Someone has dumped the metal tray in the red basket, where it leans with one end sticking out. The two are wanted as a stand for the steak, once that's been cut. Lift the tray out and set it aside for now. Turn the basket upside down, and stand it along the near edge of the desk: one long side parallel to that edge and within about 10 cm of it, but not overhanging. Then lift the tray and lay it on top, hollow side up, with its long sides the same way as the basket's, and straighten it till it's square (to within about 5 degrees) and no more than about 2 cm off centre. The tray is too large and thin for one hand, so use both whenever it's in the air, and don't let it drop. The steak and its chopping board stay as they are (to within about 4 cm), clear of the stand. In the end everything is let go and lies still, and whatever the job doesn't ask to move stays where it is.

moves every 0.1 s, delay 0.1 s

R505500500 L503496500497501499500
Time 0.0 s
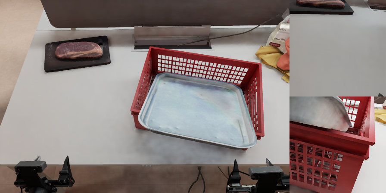C556 R575673314501519598600492500088 L426676317505521598599490497088

R510500501499500500500 L505493500494502499500
R517500498496502500490 L511483502490503497490
R521497495494503500490 L515478503486504496490
R522491487489507500484 L520473508483506496484
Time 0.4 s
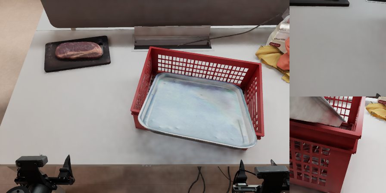C556 R580674314505523597600493497081 L429672318509531595599487495082

R520491481483510501489 L523473512480506497490
R515488475478511501485 L525477515482506498486
R512488471476512501490 L524480515484504498490
R510479471475511501485 L526483516485504499485
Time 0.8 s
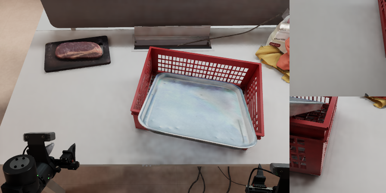C556 R587667307515542590599493487062 L438662323518551584598482490064

R509472473475509502490 L528482517486504499489
R507466485478507506486 L530484518487504499486
R506465496481506509491 L531485517487503500491
R506469513484504512495 L533488518488503501495
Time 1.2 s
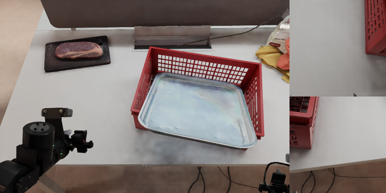C556 R590652301521568571597493478042 L451655332524567571597479486043

R505472524486504514500 L535489519489503501500
R499484533488502514500 L539491520489502501500
R495493536489501512500 L541491520489502502500
R485503537489500510500 L545492521490501503500
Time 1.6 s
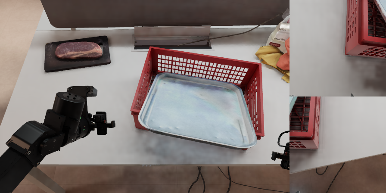C556 R592645313510581557597505476042 L467651340526576560597479485043

R478507537489500507500 L547493521490500504500
R477508531489501504500 L542495518492499504500
R480506526490501503500 L535497514494498503500
R485504520491502502500 L526498510496498503500
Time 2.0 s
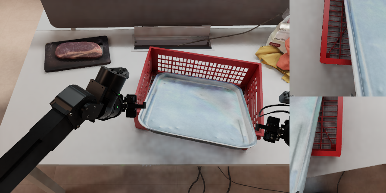C556 R583647327503589546597509477042 L485649349523582552597481486043

R489504516492502502500 L522498508497498503500
R493503511493503502500 L515498506497498503500
R495501508494502502500 L511499504498498502500
R498500503496502501500 L504499501
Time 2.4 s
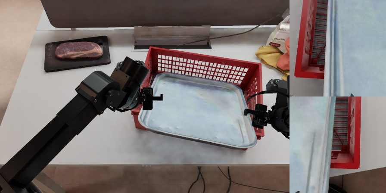C556 R579648333500592538596510475042 L493649352521584549598483488043

L500499499
R500500497 L498498498
R500499497 L498498498
R501499497 L498498498
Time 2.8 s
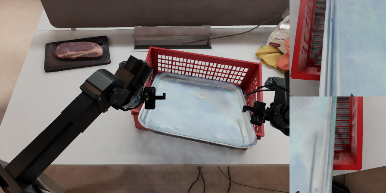C556 R579649334500593537596510474042 L494649352520585549598483488043

R501499498 L498498498
L499498499
L499498499
hold
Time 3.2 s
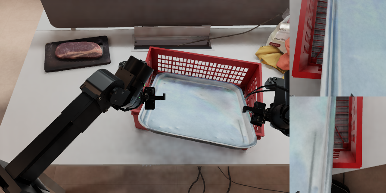C556 R579649333500593536596510474042 L493649352519585549598484489043

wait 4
R500507505498500501500 L501507505497500499500
R500515511496500503500 L502514510495500498500
R499526519493500506500 L505526517491501497500
R498532524492500508500 L506534522489501496500
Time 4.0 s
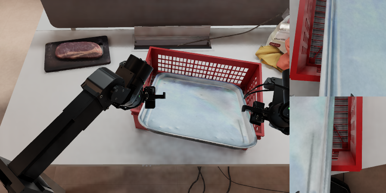C556 R579652335499594533596510473042 L494651354521586546598482490043

R498533524492500508500 L506536521488501495500
R497531523493500508500 L506534519488501495500
R497527517494501507490 L508529512490501496491
R496525512495500507490 L509527506491502496491
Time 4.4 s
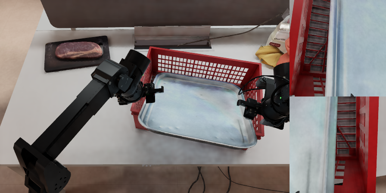C556 R579666344491597521594516470038 L495665363524591533597476495039

R496520506497500504490 L507521501495501497490
R495517503499500503495 L506517500498501498494
R496510501500500502469 L505509501500501499469
R497504502500500501471 L504500502500501498471
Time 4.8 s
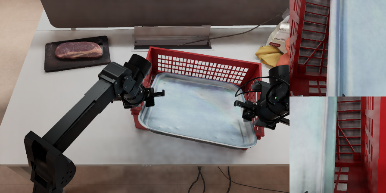C556 R579671345488598518593517469022 L497672363526592528596474495023

R497501502500499501484 L499499501500500500485
R498501501500499501489 L497500501500499501492
R498501501500499501489 L497501501500499501492
R499501501500499500489 L497500501500499501492
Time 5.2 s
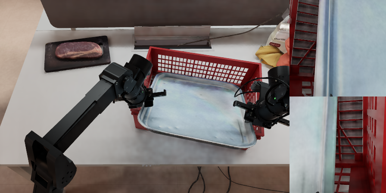C556 R578672345487597519593518469011 L498672363528592528596472495010

L497500501
L497501501
L498501501
hold
R499495497502500500490 L498494497502500501492
R498489494503500500490 L498489494503500500492
R497484489507500499490 L496484490507500499492
R498479486510500497490 L497480489511500498492
R499476486515501496490 L499477490517500497492
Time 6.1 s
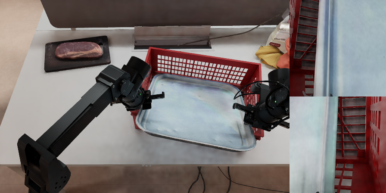C556 R577669340487597522593520470011 L496669357528591530596472495010

R500476489519501495490 L499476492520500497492
R501478493520501495490 L500477496522500496492
R501480497521501495490 L501479500522500496492
R502482500520501495490 L501481502521500496492
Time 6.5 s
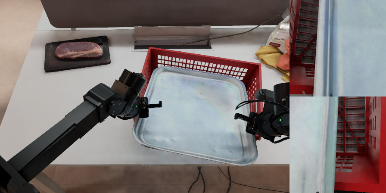C556 R575664335490592537594521473011 L495664352531584545595470490010

R502482500519501495490 L502481503520500497492
R502482502517501496490 L502481504519500497492
R502483503516501496490 L502481504518500497492
R502484504514501496490 L501482505516500498492
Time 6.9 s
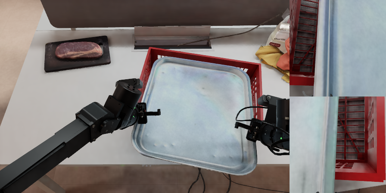C556 R575661332494584553595522477011 L494662349534573559594469484010

R502485504513501497490 L502483505515500498492
R503487505510501497490 L502485507512500498492
R503488506507501498490 L503486507509500499492
R503489507506501498490 L502487508507500500492
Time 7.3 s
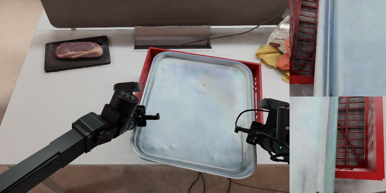C556 R575660331495581559595522479011 L494661349535569563593468482010

R503490506505501498490 L502487508507500500492
R503490507505501498490 L502487508507500500492
R503490506505501498490 L502487508507500500492
R503491505505501498490 L502489506506500499491
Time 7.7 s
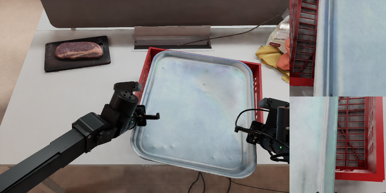C556 R575659332495580560595522479011 L494660349535568564593469481010

R503493503503501499490 L502492504504500499491
R502497502 L501495502
L501498501
hold
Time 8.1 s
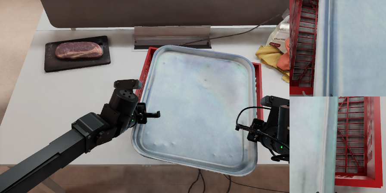C556 R575657333496578563595522479011 L494658351536565567593470480010

hold
R489500500 L489499500
R477500500501500500490 L477498500
R459499499 L460498499501501499491
R449500498 L450500498
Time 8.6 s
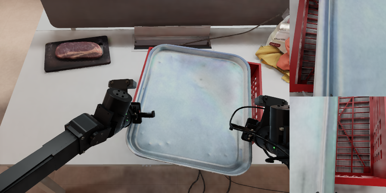C556 R567657333497577564596521480011 L486657351535564568593470480010

R439501497501501500490 L440501497501501498491
R434501497 L436499498
R433500497 L434498498501502498491
R434500496500502499490 L435498497501502498491
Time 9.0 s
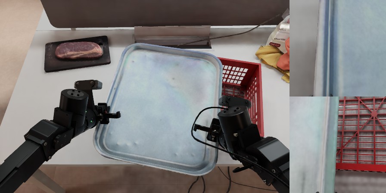C556 R545656334496576565596521482011 L464656350534563570594470481010

R435501493 L436499495500503498491
R435501492 L437499494499504497491
R436501493499502498490 L437499495499504497491
R437502493499502498490 L438499495500504497491
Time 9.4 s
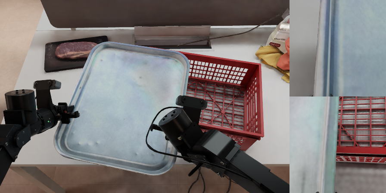C556 R517655333496575566596521482011 L436655350533563571594470482010

R438504494499502497490 L439502496500504496491
R438507495499502497490 L440505497500505496491
R439513495499502497490 L441509498500505496491
R441516496500503497490 L442512498501505495491
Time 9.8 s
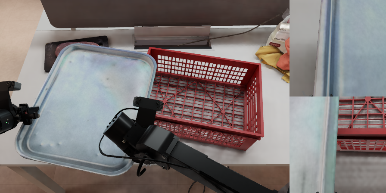C556 R490656333496575566596521482011 L409656350532563570594471483010

R447524495500502496490 L448520497501505495491
R453530494501502496490 L454526496502505494491
R467540492501502495490 L468536494503505494491
R478546491502503495490 L479542493504505493491
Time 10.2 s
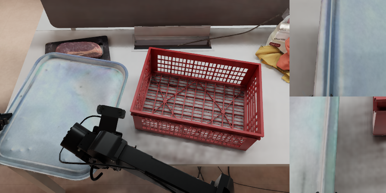C556 R466667332495576564596522482011 L385667349532566569594471484010

R490553488502505495490 L492548497504507493491
R497557486502508495490 L501550501505509494491
R502553484501510495490 L508545505505511494491
R503547484501511496490 L510539508505513493491
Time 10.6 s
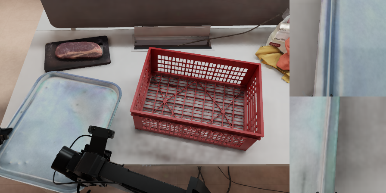C556 R458691325498578563595521476012 L378691346535569564594471480010

R507538488501510496490 L512530509505511493491
R509532493502508496490 L513524508505509493491
R511522499502505495490 L512515506506506493491
R511522499499503496490 L510514502503504494491
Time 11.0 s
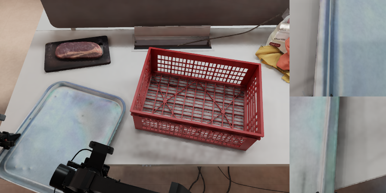C556 R456702322503577564592523469011 L378702349541567561591471470010

R511516498497502496490 L509509499501502494491
R511512496497501495490 L509504497501501494491
R511510496496501495490 L509501497501501494491
R511510496496501495490 L509501497501501494491
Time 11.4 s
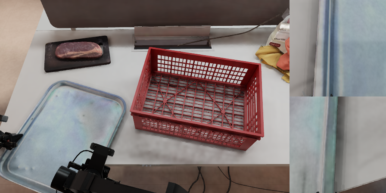C556 R456704322503576565592523468011 L378704349542567562591471469011

R511510496496501495490 L510500497500501494491
R511509496497501495490 L510500497500501494491
R510509495497500495490 L509500497501501494491
R509508496497500496490 L508499497501501494491
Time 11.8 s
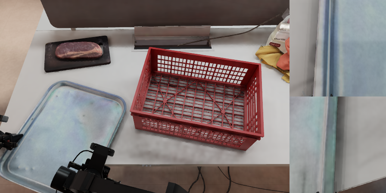C556 R457704322504576565592523468011 L378705349542567561591471469011

R508508497497500497490 L508498498501501495491
R507508497497500497490 L507498499500501495491
R506508497497500497490 L506498499500500496491
R505508497497500497490 L505498499500500496491
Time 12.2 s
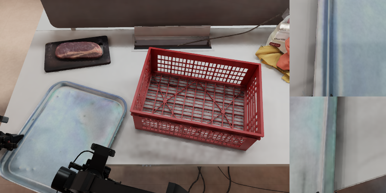C556 R457704321504576564592522467011 L379705349544566562590470468010

R505507498497500497490 L504499499500500497491
R503507498498500498490 L503498500
R502506498 L502498500
R502506498 L502499500
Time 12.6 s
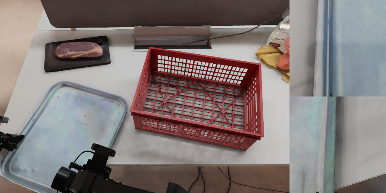C556 R458704321505577564592521467011 L380705349545565561589468468010

R502506498 L502499500
R502506498 L502499500
R502506498 L502499500
R502506498 L501499501
R502506498
R501503499498499499529 L500499500500500499532
R500499499498499499529 L499499500501500500532
R501485500499500500523 L493488501500500502526
R498467500502500503505 L484481502498499506507
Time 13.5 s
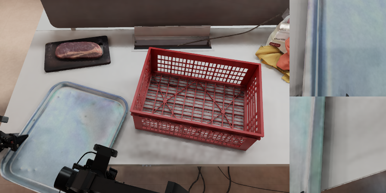C556 R461706321509579561593515466037 L382703349550561562587463467038

R501456506502502505500 L492477503498501506500
R504448512501503506500 L502480501498503506500
R515441521500506508500 L517485501498508506500
R527438527498509509500 L526487503499511507500
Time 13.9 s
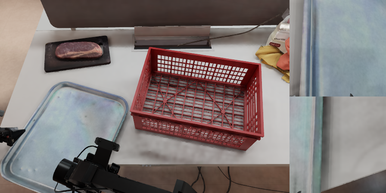C556 R465696322511581557592513463040 L384693350552560561586464463042

R536436529497511510500 L533489504500514507500
R540437528497511510500 L534490504500515507500
R546441526497512510478 L536491503500516507500
R549445523497512510478 L537490503501516507500
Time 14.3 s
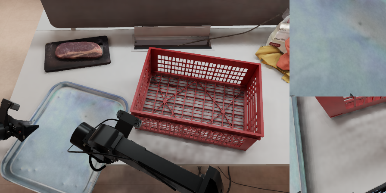C556 R481677333513586549585516449035 L400687352562560551577466446042

R553450522497512509469 L539490503501517508500
R556455522497512509480 L540489505502518508500
R558463523497511508493 L540488505502518508500
R560469525497511508500 L539488505502517508500
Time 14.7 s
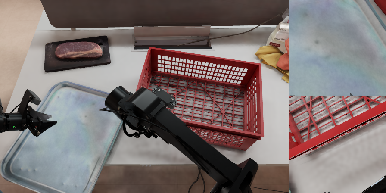C556 R506661341514592536571516432000 L421680354573559535560469426042

R561476528498510508500 L537488505503516508500
R561481530498509508500 L535489505503515509500
R561483531501508510500 L530491504503513509500
R561483531502507510500 L527494504502512509500
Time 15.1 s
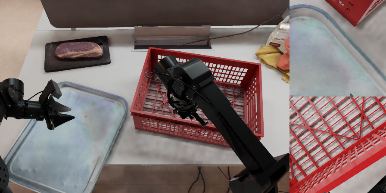C556 R533658350511596525558514420000 L438672355578558522543474414042

R560481532505506511500 L523497503502511509500
R561482531507505511500 L522498502503510509500
R562483529509504512500 L521498501503509509500
R564483528510503512500 L521497502503509509500
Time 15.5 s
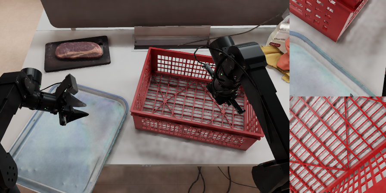C556 R559656359500597523546520414000 L451667355580559512530478407042

R565486526512502512500 L522498502504509509500
R565488524513501511500 L523498502504510509500
R565494523514500512500 L526498503505510509500
R565497523514499513500 L527498503506511508500
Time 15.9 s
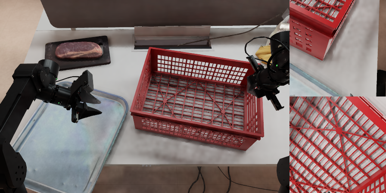C556 R582656364487595529537532413000 L462663354581559504518481403042

R560511523514497516500 L531499504506512508500
R553520522514495518500 L533501506507513509500
R541531522516493522500 L538504505507513509500
R532540522516492525500 L540505505508514509500
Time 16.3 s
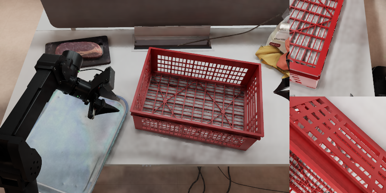C556 R605665368464585538525548416000 L478659353580560493500487401042

R519542520515493524500 L537509504508512508500
R510540518515494522500 L532512503508511508500
R501531515514496517500 L524514504507507508500
R496526513512497513500 L520515504507505508500
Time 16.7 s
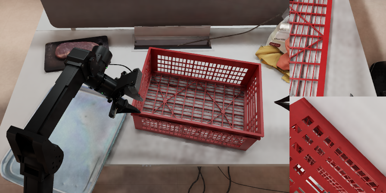C556 R613686371436564544508562422000 L495658351577561482483493402042

R494516511510498507500 L512514505506502507500
R494510509509498503500 L507513507505500507500
R497500509508499499500 L500512510505499506500
R499494510507499498500 L496511511505498506500
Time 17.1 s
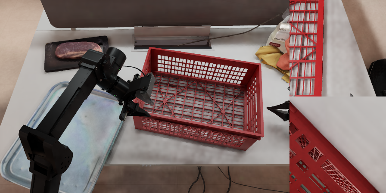C556 R610695371429553546500566425000 L502660349575562478476495403042

R500491510506499497500 L494509512505497506500
R500489509506499497500 L494509511505497506500
R500490508506499497500 L493509511505498506500
R500490509506499497500 L493508510505498506500
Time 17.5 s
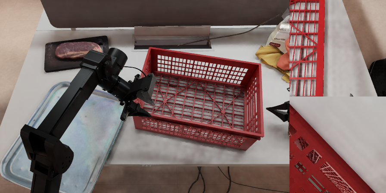C556 R610696372429553547500567426000 L502661350575563479477495403042

R500491507504499498500 L494506508504498505500
R499492504503499499500 L496505506502498504500
R499496501 L498503503
R500499500
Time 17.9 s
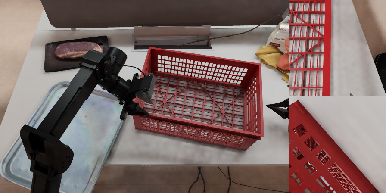C556 R610694374429552548502570428000 L501663352573567482478498402042

hold
hold
hold
hold
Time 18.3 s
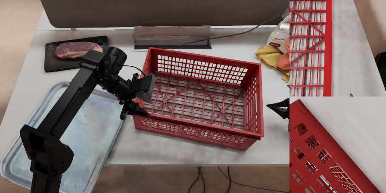C556 R610693374429552548503570429000 L501663352572567483479498402042

L502506499501500502500
L504512499501500504500
L506517497502499505492
L507517497502499505492
L506516499502499504490
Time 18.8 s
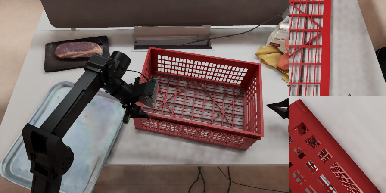C556 R610693374429552548503570429000 L502670351568572483479497402035

L505512499502499503494
L504509499502500502494
L504506500502500502500
L502501500501500501472
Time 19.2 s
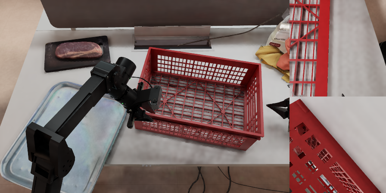C556 R610693374429552548503570429000 L503675351565574485480497402028

L501500499501500500474
L501499499500500500487
L501499499500500500491
L500499498500500500491
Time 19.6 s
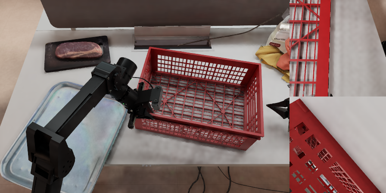C556 R610693374429552548503570429000 L504675351565575486480499402010

L500499498500500500491
L503499494499499500491
L506499489499497500491
L511499483499494500492
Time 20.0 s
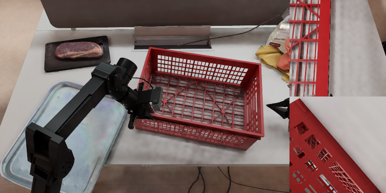C556 R610693374429552548503570429000 L504675351565575487481499402010

L515499479499492500492
L518499477498490500492
L519499476498489500492
L517499478498490500492
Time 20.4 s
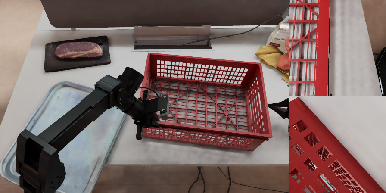C556 R610693374429552548503570429000 L511675341566575494490500400010

L515499481498490500492
L512499486498491499492
L510499488498492500492
L508498491498493500492
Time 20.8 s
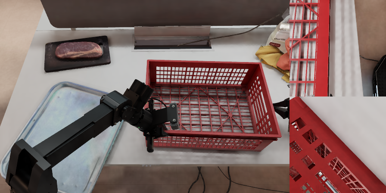C556 R610693374429552548503570429000 L515675335566575499497500400010

L506499493498494500492
L502500497498496500528
L499499500498497500528
L499499501500498499521
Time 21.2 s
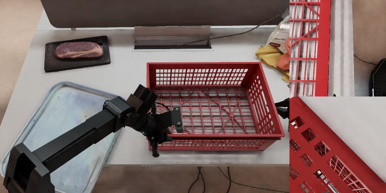C556 R610693374429552548503570429000 L517675333565576500503498400033

hold
L500498502
L501497503
L501497502
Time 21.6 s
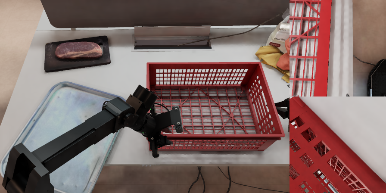C556 R610693374429552548503570429000 L517675333566575501504498400036

L497487501
L494477501
L488472505500500499519
L483475508499500498519
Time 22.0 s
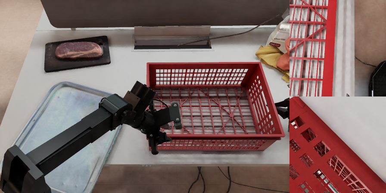C556 R610693374429552548503570429000 L516668334567574503505499400044

L472484516499501493540
L462489525499500488534
L456494531500501485522
L455498532501502484505
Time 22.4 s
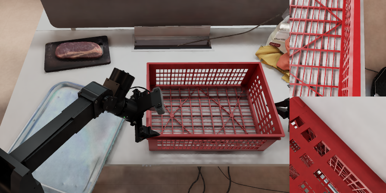C556 R610693374429552548503570429000 L501663344575566504508497400087

L464508528501502485500
L472520525500502486500
L483534525500503487500
L487541528500503487500
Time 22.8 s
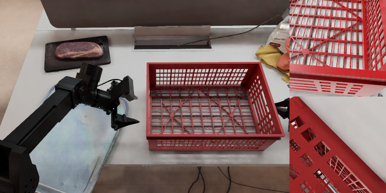C556 R610693374429552548503570429000 L489668355584554505508497400088

L493541528501503488500
L497537526502503488500
L503529521503503489500
L506525517503503491500
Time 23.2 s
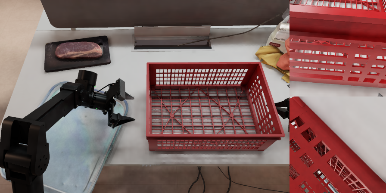C556 R610693374429552548503570429000 L486685366591542504506496400088

L509519510502503494500
L510515505501502496500
L507507501500501497500
L504502499499501497500
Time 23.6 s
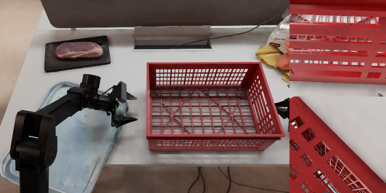C556 R610693374429552548503570429000 L489691369592538504505500400088

L502501497
L501502497
L501502497
L501502497
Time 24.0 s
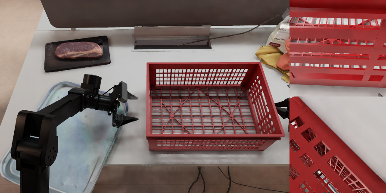C556 R610693374429552548503570429000 L489691369593537504505499400088

L501502498
L500502498
hold
hold
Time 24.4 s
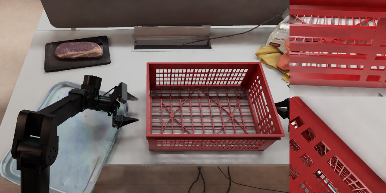C556 R610693374429552548503570429000 L489692368593536503504498400088

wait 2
R494499497500501500500 L509499502501501500500
R488499494500502500500 L518499503500502500500
R481496495 L527498502
R476493499 L529498501500502500500
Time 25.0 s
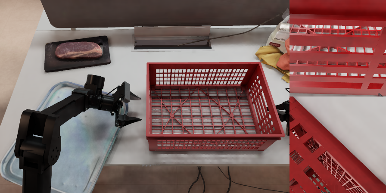C556 R607694371429552549500569428000 L493691369594535501502498400088

R472492501502498503500 L526496497501503499500
R470491501501496507500 L522494493502505498500
R464488500500494511500 L523491489502506497500
R456486499500491514500 L528489486503508496500
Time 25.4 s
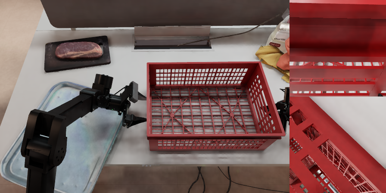C556 R603694372431551550501571429000 L499691368594534499500497400088

R456477499501491515500 L528480486503508495500
R455467499503491516500 L527471487504508494500
R454462495503491517500 L525465485503508493500
R454456492504490517500 L525460482502508492500
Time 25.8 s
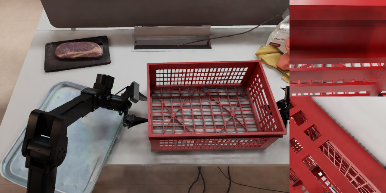C556 R604692372432552551501571430000 L500690367594534497499496400088

R455458489504490517500 L524460479499508491500
R456461486504491518500 L523464477496508491500
R455467489503491518500 L523474480497508493500
R455471494503490518500 L523480483500508494500
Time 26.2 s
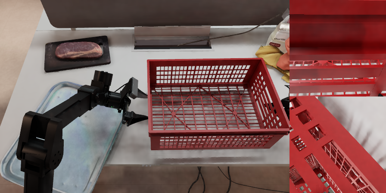C556 R604686370432552552502572431000 L500682366595530496498491400088

R455474496503490518500 L523482485502508495500
R455474496503490518500 L524481486503508495500
R455475496503490518500 L524482486504508494500
R455475497503490518500 L523483486504508494500
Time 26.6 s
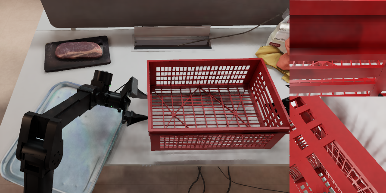C556 R604685370432552552502572431000 L500682365595530495498489401088

R455475497503490519500 L524482486504508494500
R456475496503491519500 L524483486504508494500
R456465492505491519500 L522473482497507493500
R457453488506491519500 L521464477489507491500
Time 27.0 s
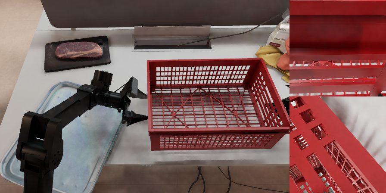C556 R604686369432552552502573431000 L500682365595530495498488401088

R458444486509491518500 L520458476483506491500
R458443486510490519500 L519459476481506491500
R458446488510490520500 L519464477480505491500
R458448488510490520500 L518466478479504491500
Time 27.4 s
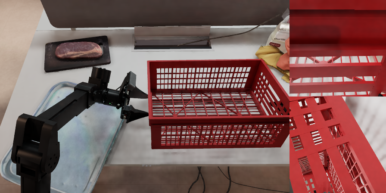C556 R604677366433550555503575434000 L500673362597523491499466406088

R458448490511490519500 L518468481480503492500
R458450490511490519500 L519469484481502493500
R459453491511490519500 L518471486482501493500
R459454492511490519500 L518474486482500494500
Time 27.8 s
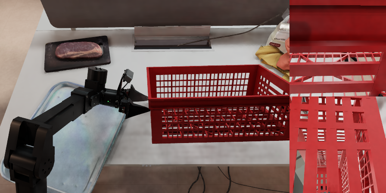C556 R604668363433547558503580440000 L500665359599512491500438422088

R459455493512489519500 L518476487482499494500
R462459493511490517500 L517476489482498494500
R463461494509490517500 L517478490483497494500
R463463495507490517500 L518479490483497494500
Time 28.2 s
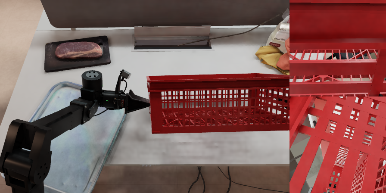C556 R603663362432542561502583444000 L500661358600504495500420440088

R463464495506489517500 L519481489482497495500
R464465495506490516500 L520482488481497495500
R463468496506490516500 L521484488480496496500
R462471496506490516500 L522486488480496496500
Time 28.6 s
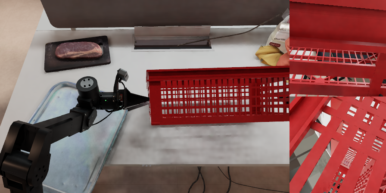C556 R603660362432541560501583445000 L500659358600499502500409459088

R461470496506490516500 L522486488480497497500
R461470497505490516500 L522486487480497497500
R461470497504489516500 L521486487480497497500
R461471497504489516500 L522487486480498498500
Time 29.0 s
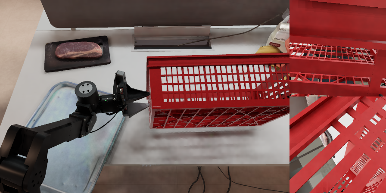C556 R603659363433541562501584446000 L500657358599499513501401486088

R461473498504489516500 L522487486480499499500
R461475499504489516500 L522488486479500499500
R460474500504489516500 L523488484479502500500
R460474500503489516500 L523487484479503500500
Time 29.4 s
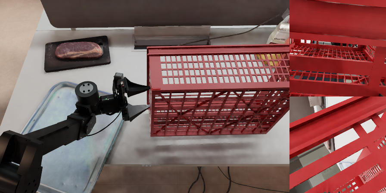C556 R604657363433540562501584446000 L500656359597505524500402518088

R459474501503488515500 L523486484480503500500
R459475501503488515500 L523485485480503500500
R458477501503488515500 L524485485480504501500
R458477501503489515500 L525484484480505501500
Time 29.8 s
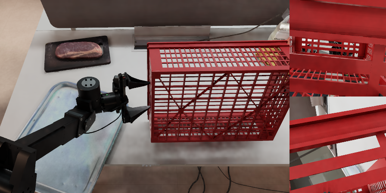C556 R604656365432540562501584446000 L500655361595514529500409541088

R459478502503489515500 L525484482481506500500
R459480502503488515500 L527484481481507500500
R459484502501488514500 L528485481481508499500
R458486501500488514500 L528486482481508499500
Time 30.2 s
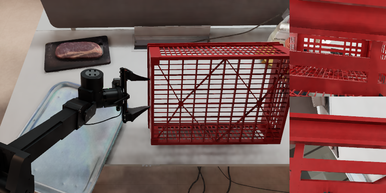C556 R604655367432540562500584446000 L500655363592527529501424565088

R457489502499489514500 L528491484481508498500
R457492502498489513500 L529493485480509498500
R457495503498489513500 L530493485480510497500
R455497503498488514500 L530492485480510497500
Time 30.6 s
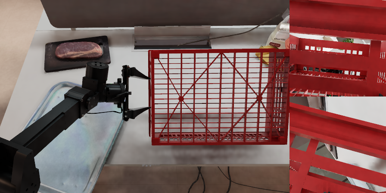C556 R604658369432542560499582442000 L501659365589539524502445584088

R454499503498488514500 L530493486481510496500
R453500504498488515500 L530494486481510495500
R453502504498488515500 L530496487480510494500
R453503504497488515500 L530496488480510494500
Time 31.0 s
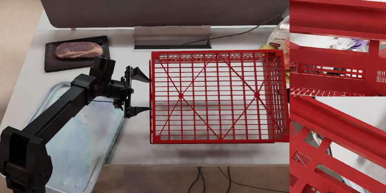C556 R605665371432545558499579438000 L501665367585551514502470595088

R452506504497488515500 L531497489479510492500
R451509504497488515500 L532499490479510491500
R450514506498488515500 L532502491481509489500
R450514506499488516500 L532502491484509488500
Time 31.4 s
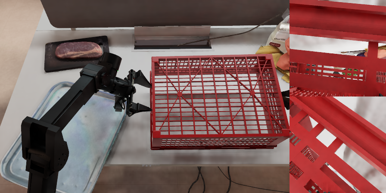C556 R605675373432547556500576435000 L502675370581558500502496600088

R450510505500489516500 L532496492488509486500
R450500503501489516500 L532487490492508485500
R450496501500489515500 L532484488496508485500
R450496499500488514500 L532483487498507486500
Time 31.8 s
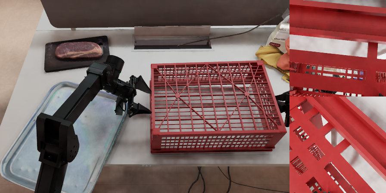C556 R605684376432548555499575434000 L501685372580559492502511599088

R450497498499489514500 L531483488499507486500
R450496498499489514500 L531483489500507487500
R450493498499489515500 L531484490501507487500
R450493497499489515500 L530486489500507488500
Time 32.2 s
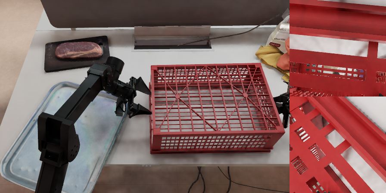C556 R605688377433549555500574433000 L501686372581558492502512599088

R450493497499489515500 L530489489500507489500
R450495497499488515500 L529492489500507490500
R449496496498488515500 L529493488500507491500
R449496495498489514500 L529492487500507491500
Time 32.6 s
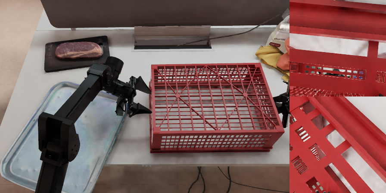C556 R605688378432548555500575434000 L501686373583556492502512599088

R449496495497489514500 L529492486500507492500
R450496494497489514500 L529492486500507492500
R450496494496489514500 L529492486500507492500
R449496494496489514500 L529492486500507492500
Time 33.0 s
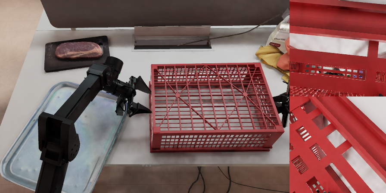C556 R605688378432548556500576435000 L501686373583556492502512599088

R449496494496489514500 L529492486500507492500
R449496494496489514500 L529492486500507492500
R449496494496489514500 L529492486500507492500
R449496494496489514500 L529492486500507492500
R449496494496489514500 L529492486500507492500
R449496494497489514500 L529492486500507492500
R450496494496489514500 L529492486500507492500
R463496494496492510500 L517495491502505496500
R476496493496494506500 L506497496503502499500
R489496493496497503500 L495498500505499502500
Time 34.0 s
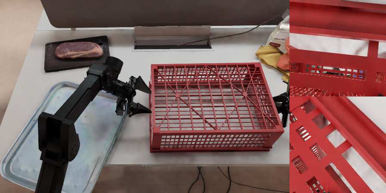C556 R605688377431548555500575434000 L501686373583555492502512599088

R502495494496500499500 L484498505507496506500
R510482495499500496500 L476491504508497507500
R518471496501501493500 L470484502507498507500
R513459487503502486500 L463486493507499510500
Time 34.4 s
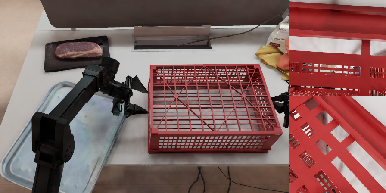C556 R605685376431550552501573432000 L497685373581559497499506600088

R505453479503502480500 L459494486506499514500
R489450473504502474500 L455501479507500517500
R477456469503503471500 L454505475508500519500
R462467468502504471500 L451508472509501521500
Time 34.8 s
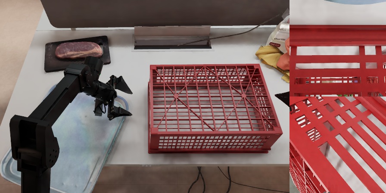C556 R603665365449565556521572434000 L479683366570572503498498600088

R455473468502505472500 L449508473510501521500
R448484470501505476500 L451507475510501520500
R445491472501506479500 L453505477510501519500
R444498473501505482514 L455503480509501517489
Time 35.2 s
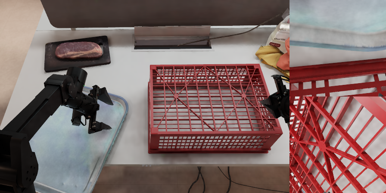C556 R581658353472577557541563434000 L462685356552585511500487599088

R444500474502505484510 L457502480509500517489
R444501475504505486526 L458502481509500516469
R444502475505504487519 L458501481509500516475
R443503476507503489522 L458501482508500517474
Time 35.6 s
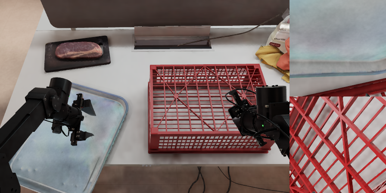C556 R559659342484580557552556436022 L449685349540590519502479598061

R443504477509502490512 L457501481508500517486
R442505479512501491506 L456501479507499518492
R442505482514501492500 L456502477507499518500
R440509486515500494500 L456503476507500519500
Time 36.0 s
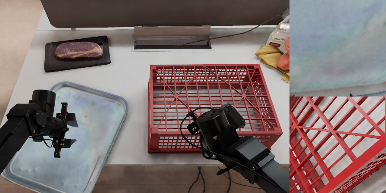C556 R534662332490577563563554444039 L435686341523593528506470595041

R439511488515499495500 L456504475506500520500
R438512491514497496500 L454504474506500521500
R436513493514497496500 L452503473506499521500
R436513502513497495500 L449502473507499522500
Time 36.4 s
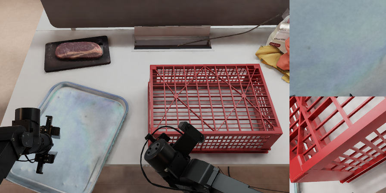C556 R509669325490569572572555457039 L420687330504593535512464593041

R437513509512497495500 L448501473508499523500
R444513523509498493500 L447499473508498524500
R450512532507499492500 L448496474508498524500
R461513546505500491500 L449494475507497524500
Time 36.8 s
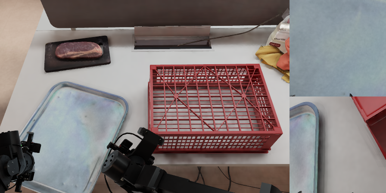C556 R484677329490563577579552467039 L402688320482587545518458589041

R471514555503500490500 L451494475506497525500
R485516555501500491500 L458495477505497523500
R492517549500500492500 L464496480503497521500
R497516539500500493500 L471499484502497517500
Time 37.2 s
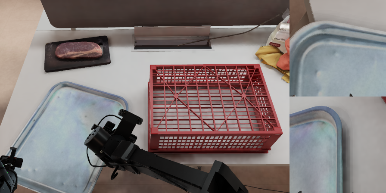C556 R473684348495564577584544468039 L387687311459575552526455585041

R500515532500500494500 L476501487501497514500
R502513522501500496500 L484504491500497511500
R503511515 L489506494500498508500
R501504508 L491503496500498506500
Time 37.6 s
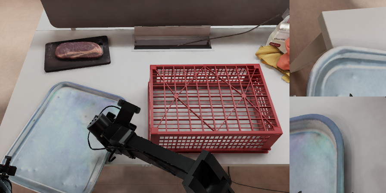C556 R473692359498566575587538468039 L381689307449568553529456585041

R499498504 L493498498500498504500
R500496502 L495496499499499503500
R500496502 L496497498499499503500
R500496502 L496498498
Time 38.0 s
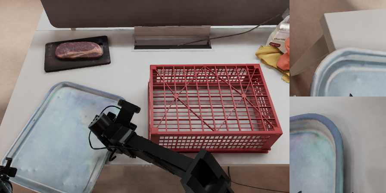C556 R473693360498566575587538469039 L380690306448567553530456585041

R501496502 L496498498
R501497502 L496498498
R501497502 L497499499
R501498501 L498499500
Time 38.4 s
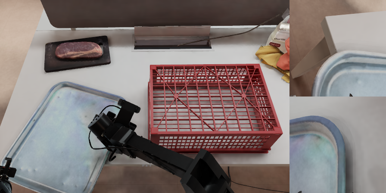C556 R473693360498565576587539469039 L380690306446566552530458585041

hold
hold
hold
R499507498499499500500 L502506500500499500500
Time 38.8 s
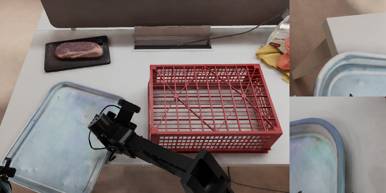C556 R473692360499564576587539469039 L379690306446566552530458585041

R498513496 L505513499
R496522494499498500500 L507522499500497499500
R494527494 L508526500500497499500
R493525497 L505523503
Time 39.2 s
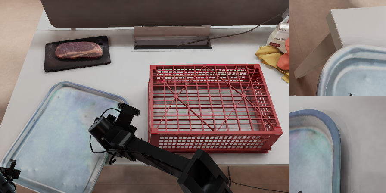C556 R472699359498565576587538469039 L381697306445567550530460587041

R493522500 L502519505
R494516502500499501489 L500513506502498500488
R494512502500499501489 L500510505502499500488
R496507501499499501465 L500505503502499500465
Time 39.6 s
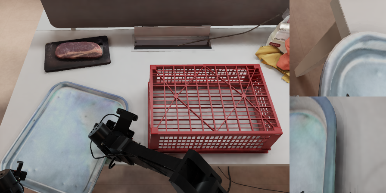C556 R471704359498564577587538470032 L382702307444567550529459587033

R498506499499499500471 L501502501501499500471
R499504498498499500485 L501501499501499500484
R498503498499499501491 L501502499500499499491
R498503498499499501491 L501502499500499499491
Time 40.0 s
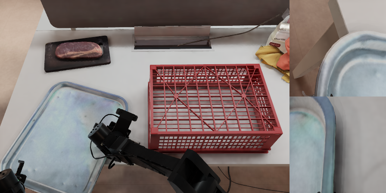C556 R471705360498564577587538470009 L382703308444566550529459586011

R498502498499499501491 L501502499500499499491
R498503498 L501502499
R498502498 L501502499
R498502498 L501502499
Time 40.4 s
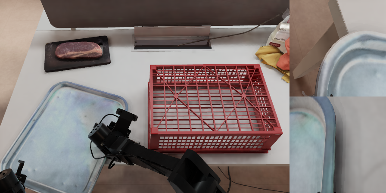C556 R470705360498564577587539470009 L382703308444566550529459586011

R498502498
R498502498
R498502498
R498502498
R499502498
R499502498
R499502498
R499489498501500501491 L499490501502501500491
R499475497503501501491 L498478502504501500491
R501453494510504502491 L494465512511506502491
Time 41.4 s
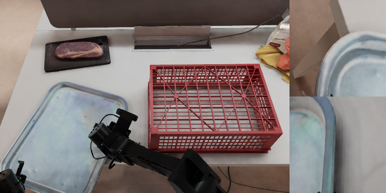C556 R470705359498564577587539470009 L382702307444566550528459587011

R502433492518508503491 L488455523518509504491
R506413491528514503491 L486444539527513506491
R510402491533518504491 L488437549531516507492
R525405492529520503492 L505438556526521505492
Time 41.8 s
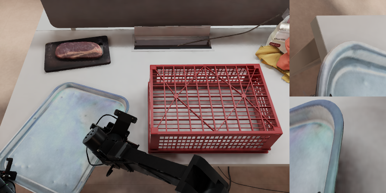C556 R472686354504549587585544471009 L378691313448555565530441574009

R535411491523521501492 L518437560521524505493
R548427489515521500492 L535442559514525505493
R557440487510521500492 L547449556509524505493
R564454487507520501492 L559456554505524506493
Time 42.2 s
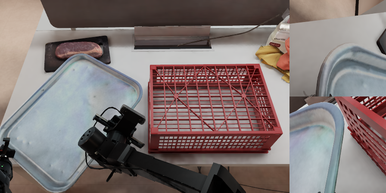C556 R486664350524535591578549460009 L386675332463544582544430557009

R567465487505520502492 L564461552503524507493
R566472487504519503492 L567465549502524507493
R565475487505519504492 L569465547502524508493
R563474488505518504492 L570464545503523508493
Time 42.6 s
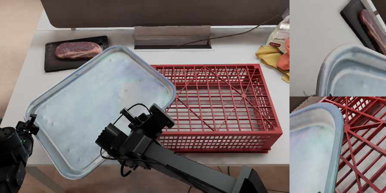C556 R507660345540539583568548444009 L405668346478546586556433549009

R561474489506517504492 L570464544503522508493
R559473491507517503492 L571464542503522508493
R557472492507516502492 L571465541503522508493
R555473493508516501492 L571468540503521507493
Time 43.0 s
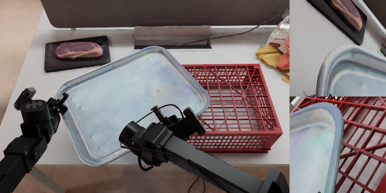C556 R531657338555547569548549428009 L431659363495548588570439537009

R555474494509515499492 L572471538503521506492
R553477496509515498492 L573477537504521506492
R553480497509514497492 L573481536504520505492
R552483498510514496492 L574486535505520505492
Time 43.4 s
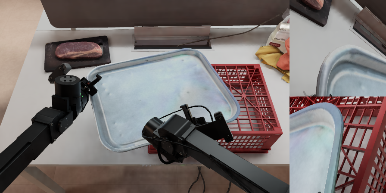C556 R549657333565552555530549418009 L456656377511550586578442524009

R551485499510513494492 L574489534505520504492
R548489501510512493492 L571492532506519503492
R547491501509511493492 L568495530506518503492
R541494503508510493492 L561499525506517503492
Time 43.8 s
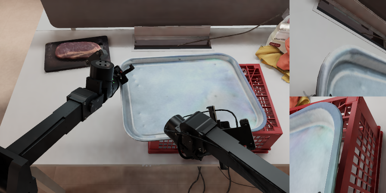C556 R563659330573552545516551415008 L478658388524550583581442512009

R536497503507508492492 L554502521505515503492
R528503504505506493492 L541507515504513504493
R522507503504504493492 L532511510503511504492
R515508503502501494492 L519511505503508504492
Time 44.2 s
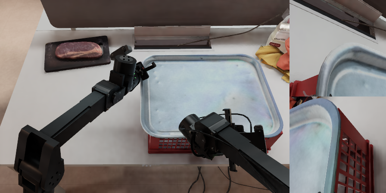C556 R574666329578551538506554416009 L496665396534550580582443501009

R510507503501500494492 L511510501503506504492
R508500503500499493492 L506508498501505503492
R506497502499499494492 L505507497500505503492
R505497501499499495492 L504507496499505504492
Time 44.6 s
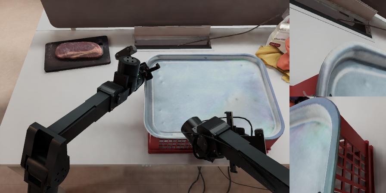C556 R575668330578549539506556417009 L498665398535547581582443498009

R505497501499499495492 L504507496499505504492
R506497501499500495492 L505507496499505504492
R506497501498500496492 L505507496499505504492
R505497501498500496492 L504507496499504504492
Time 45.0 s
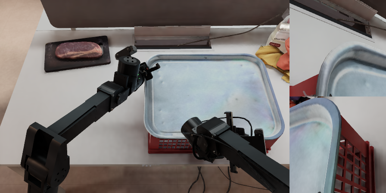C556 R575668330578548539507556417009 L498665398535547581582443498009

R505497501499500496492 L504506496499504503492
R505497501499500497492 L503506496499504503492
R504497501 L503506496499503502492
R503497500 L503506496498502501492
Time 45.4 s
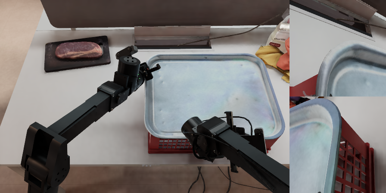C556 R576668330579548538508555417009 L498665398535547581583445496010

R502497500 L503505497
R502497500 L503506497
R498498499500500498532 L501502498498502501532
R494500498500500498532 L498498500498502501532
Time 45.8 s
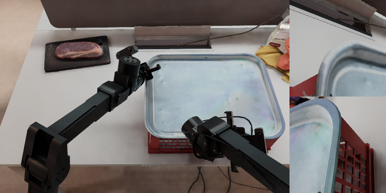C556 R576668330579548538508554416012 L499666397536548580584446495013

R494488492502500499525 L490483503499499499525
R496474487504499501506 L480458510504495496506
R502467482503497501500 L478449505506493496500
R507467479501494500500 L480444500507493497500
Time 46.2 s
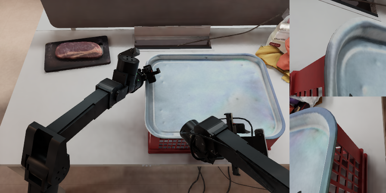C556 R576662325580547538510551415039 L496667395539555574586449493041

R510473484500491499539 L484449492507494499539
R511478489499489498539 L485456487507494500539
R511474503501489496534 L488459482507494500534
R510469512502489495515 L491458481507493500515
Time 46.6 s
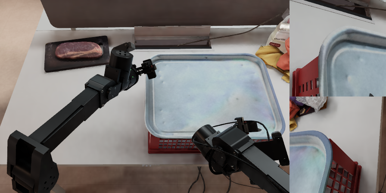C556 R581654320576548545521547414081 L494657387538555574587452491083

R508470513503489495506 L491458484507493499505
R507474508502490496500 L490461487507493498500
R503483505503494498500 L488471497506493497500
R499491504503498499500 L489477504505493497500
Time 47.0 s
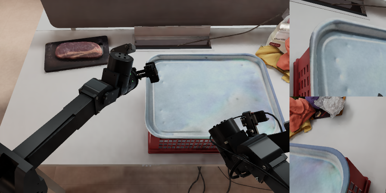C556 R584646322573544552532545417087 L494650380537555575589455489088

R497496503503499500500 L490480507505493496500
R498496503504500501500 L490479508505492496500
R498495503505500502500 L491478509506492495500
R498494502505500502500 L491478508506492495500
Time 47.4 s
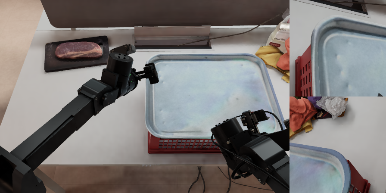C556 R584646323573544553534544417087 L494650380536556575589456489088

R498496501504500501500 L493480507505494495500
R499497501 L496486504504496497500
R499498501 L498493503502498499500
L500497501
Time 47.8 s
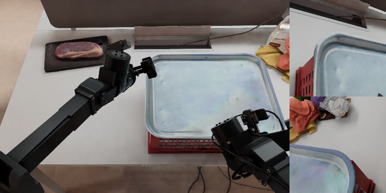C556 R584645323572543554534547418087 L492645382534551579588453492088

hold
hold
hold
hold
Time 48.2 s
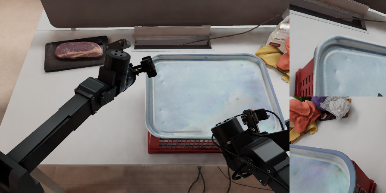C556 R584645323572543555534547419087 L492645382534550580588453492088

hold
hold
hold
hold
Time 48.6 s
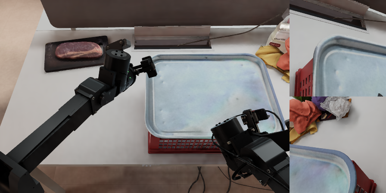C556 R584645323572543555534547419087 L492645382534550580588453492088

hold
hold
hold
hold
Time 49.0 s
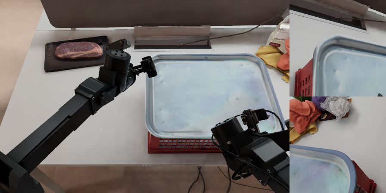C556 R584645323572543555534547419087 L492645382534550580588453492088

hold
hold
hold
hold
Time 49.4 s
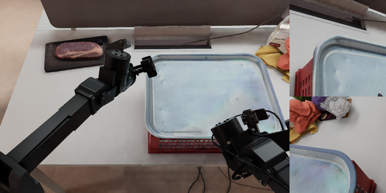C556 R584645323572543555534547419087 L492645382534550580588453492088

done
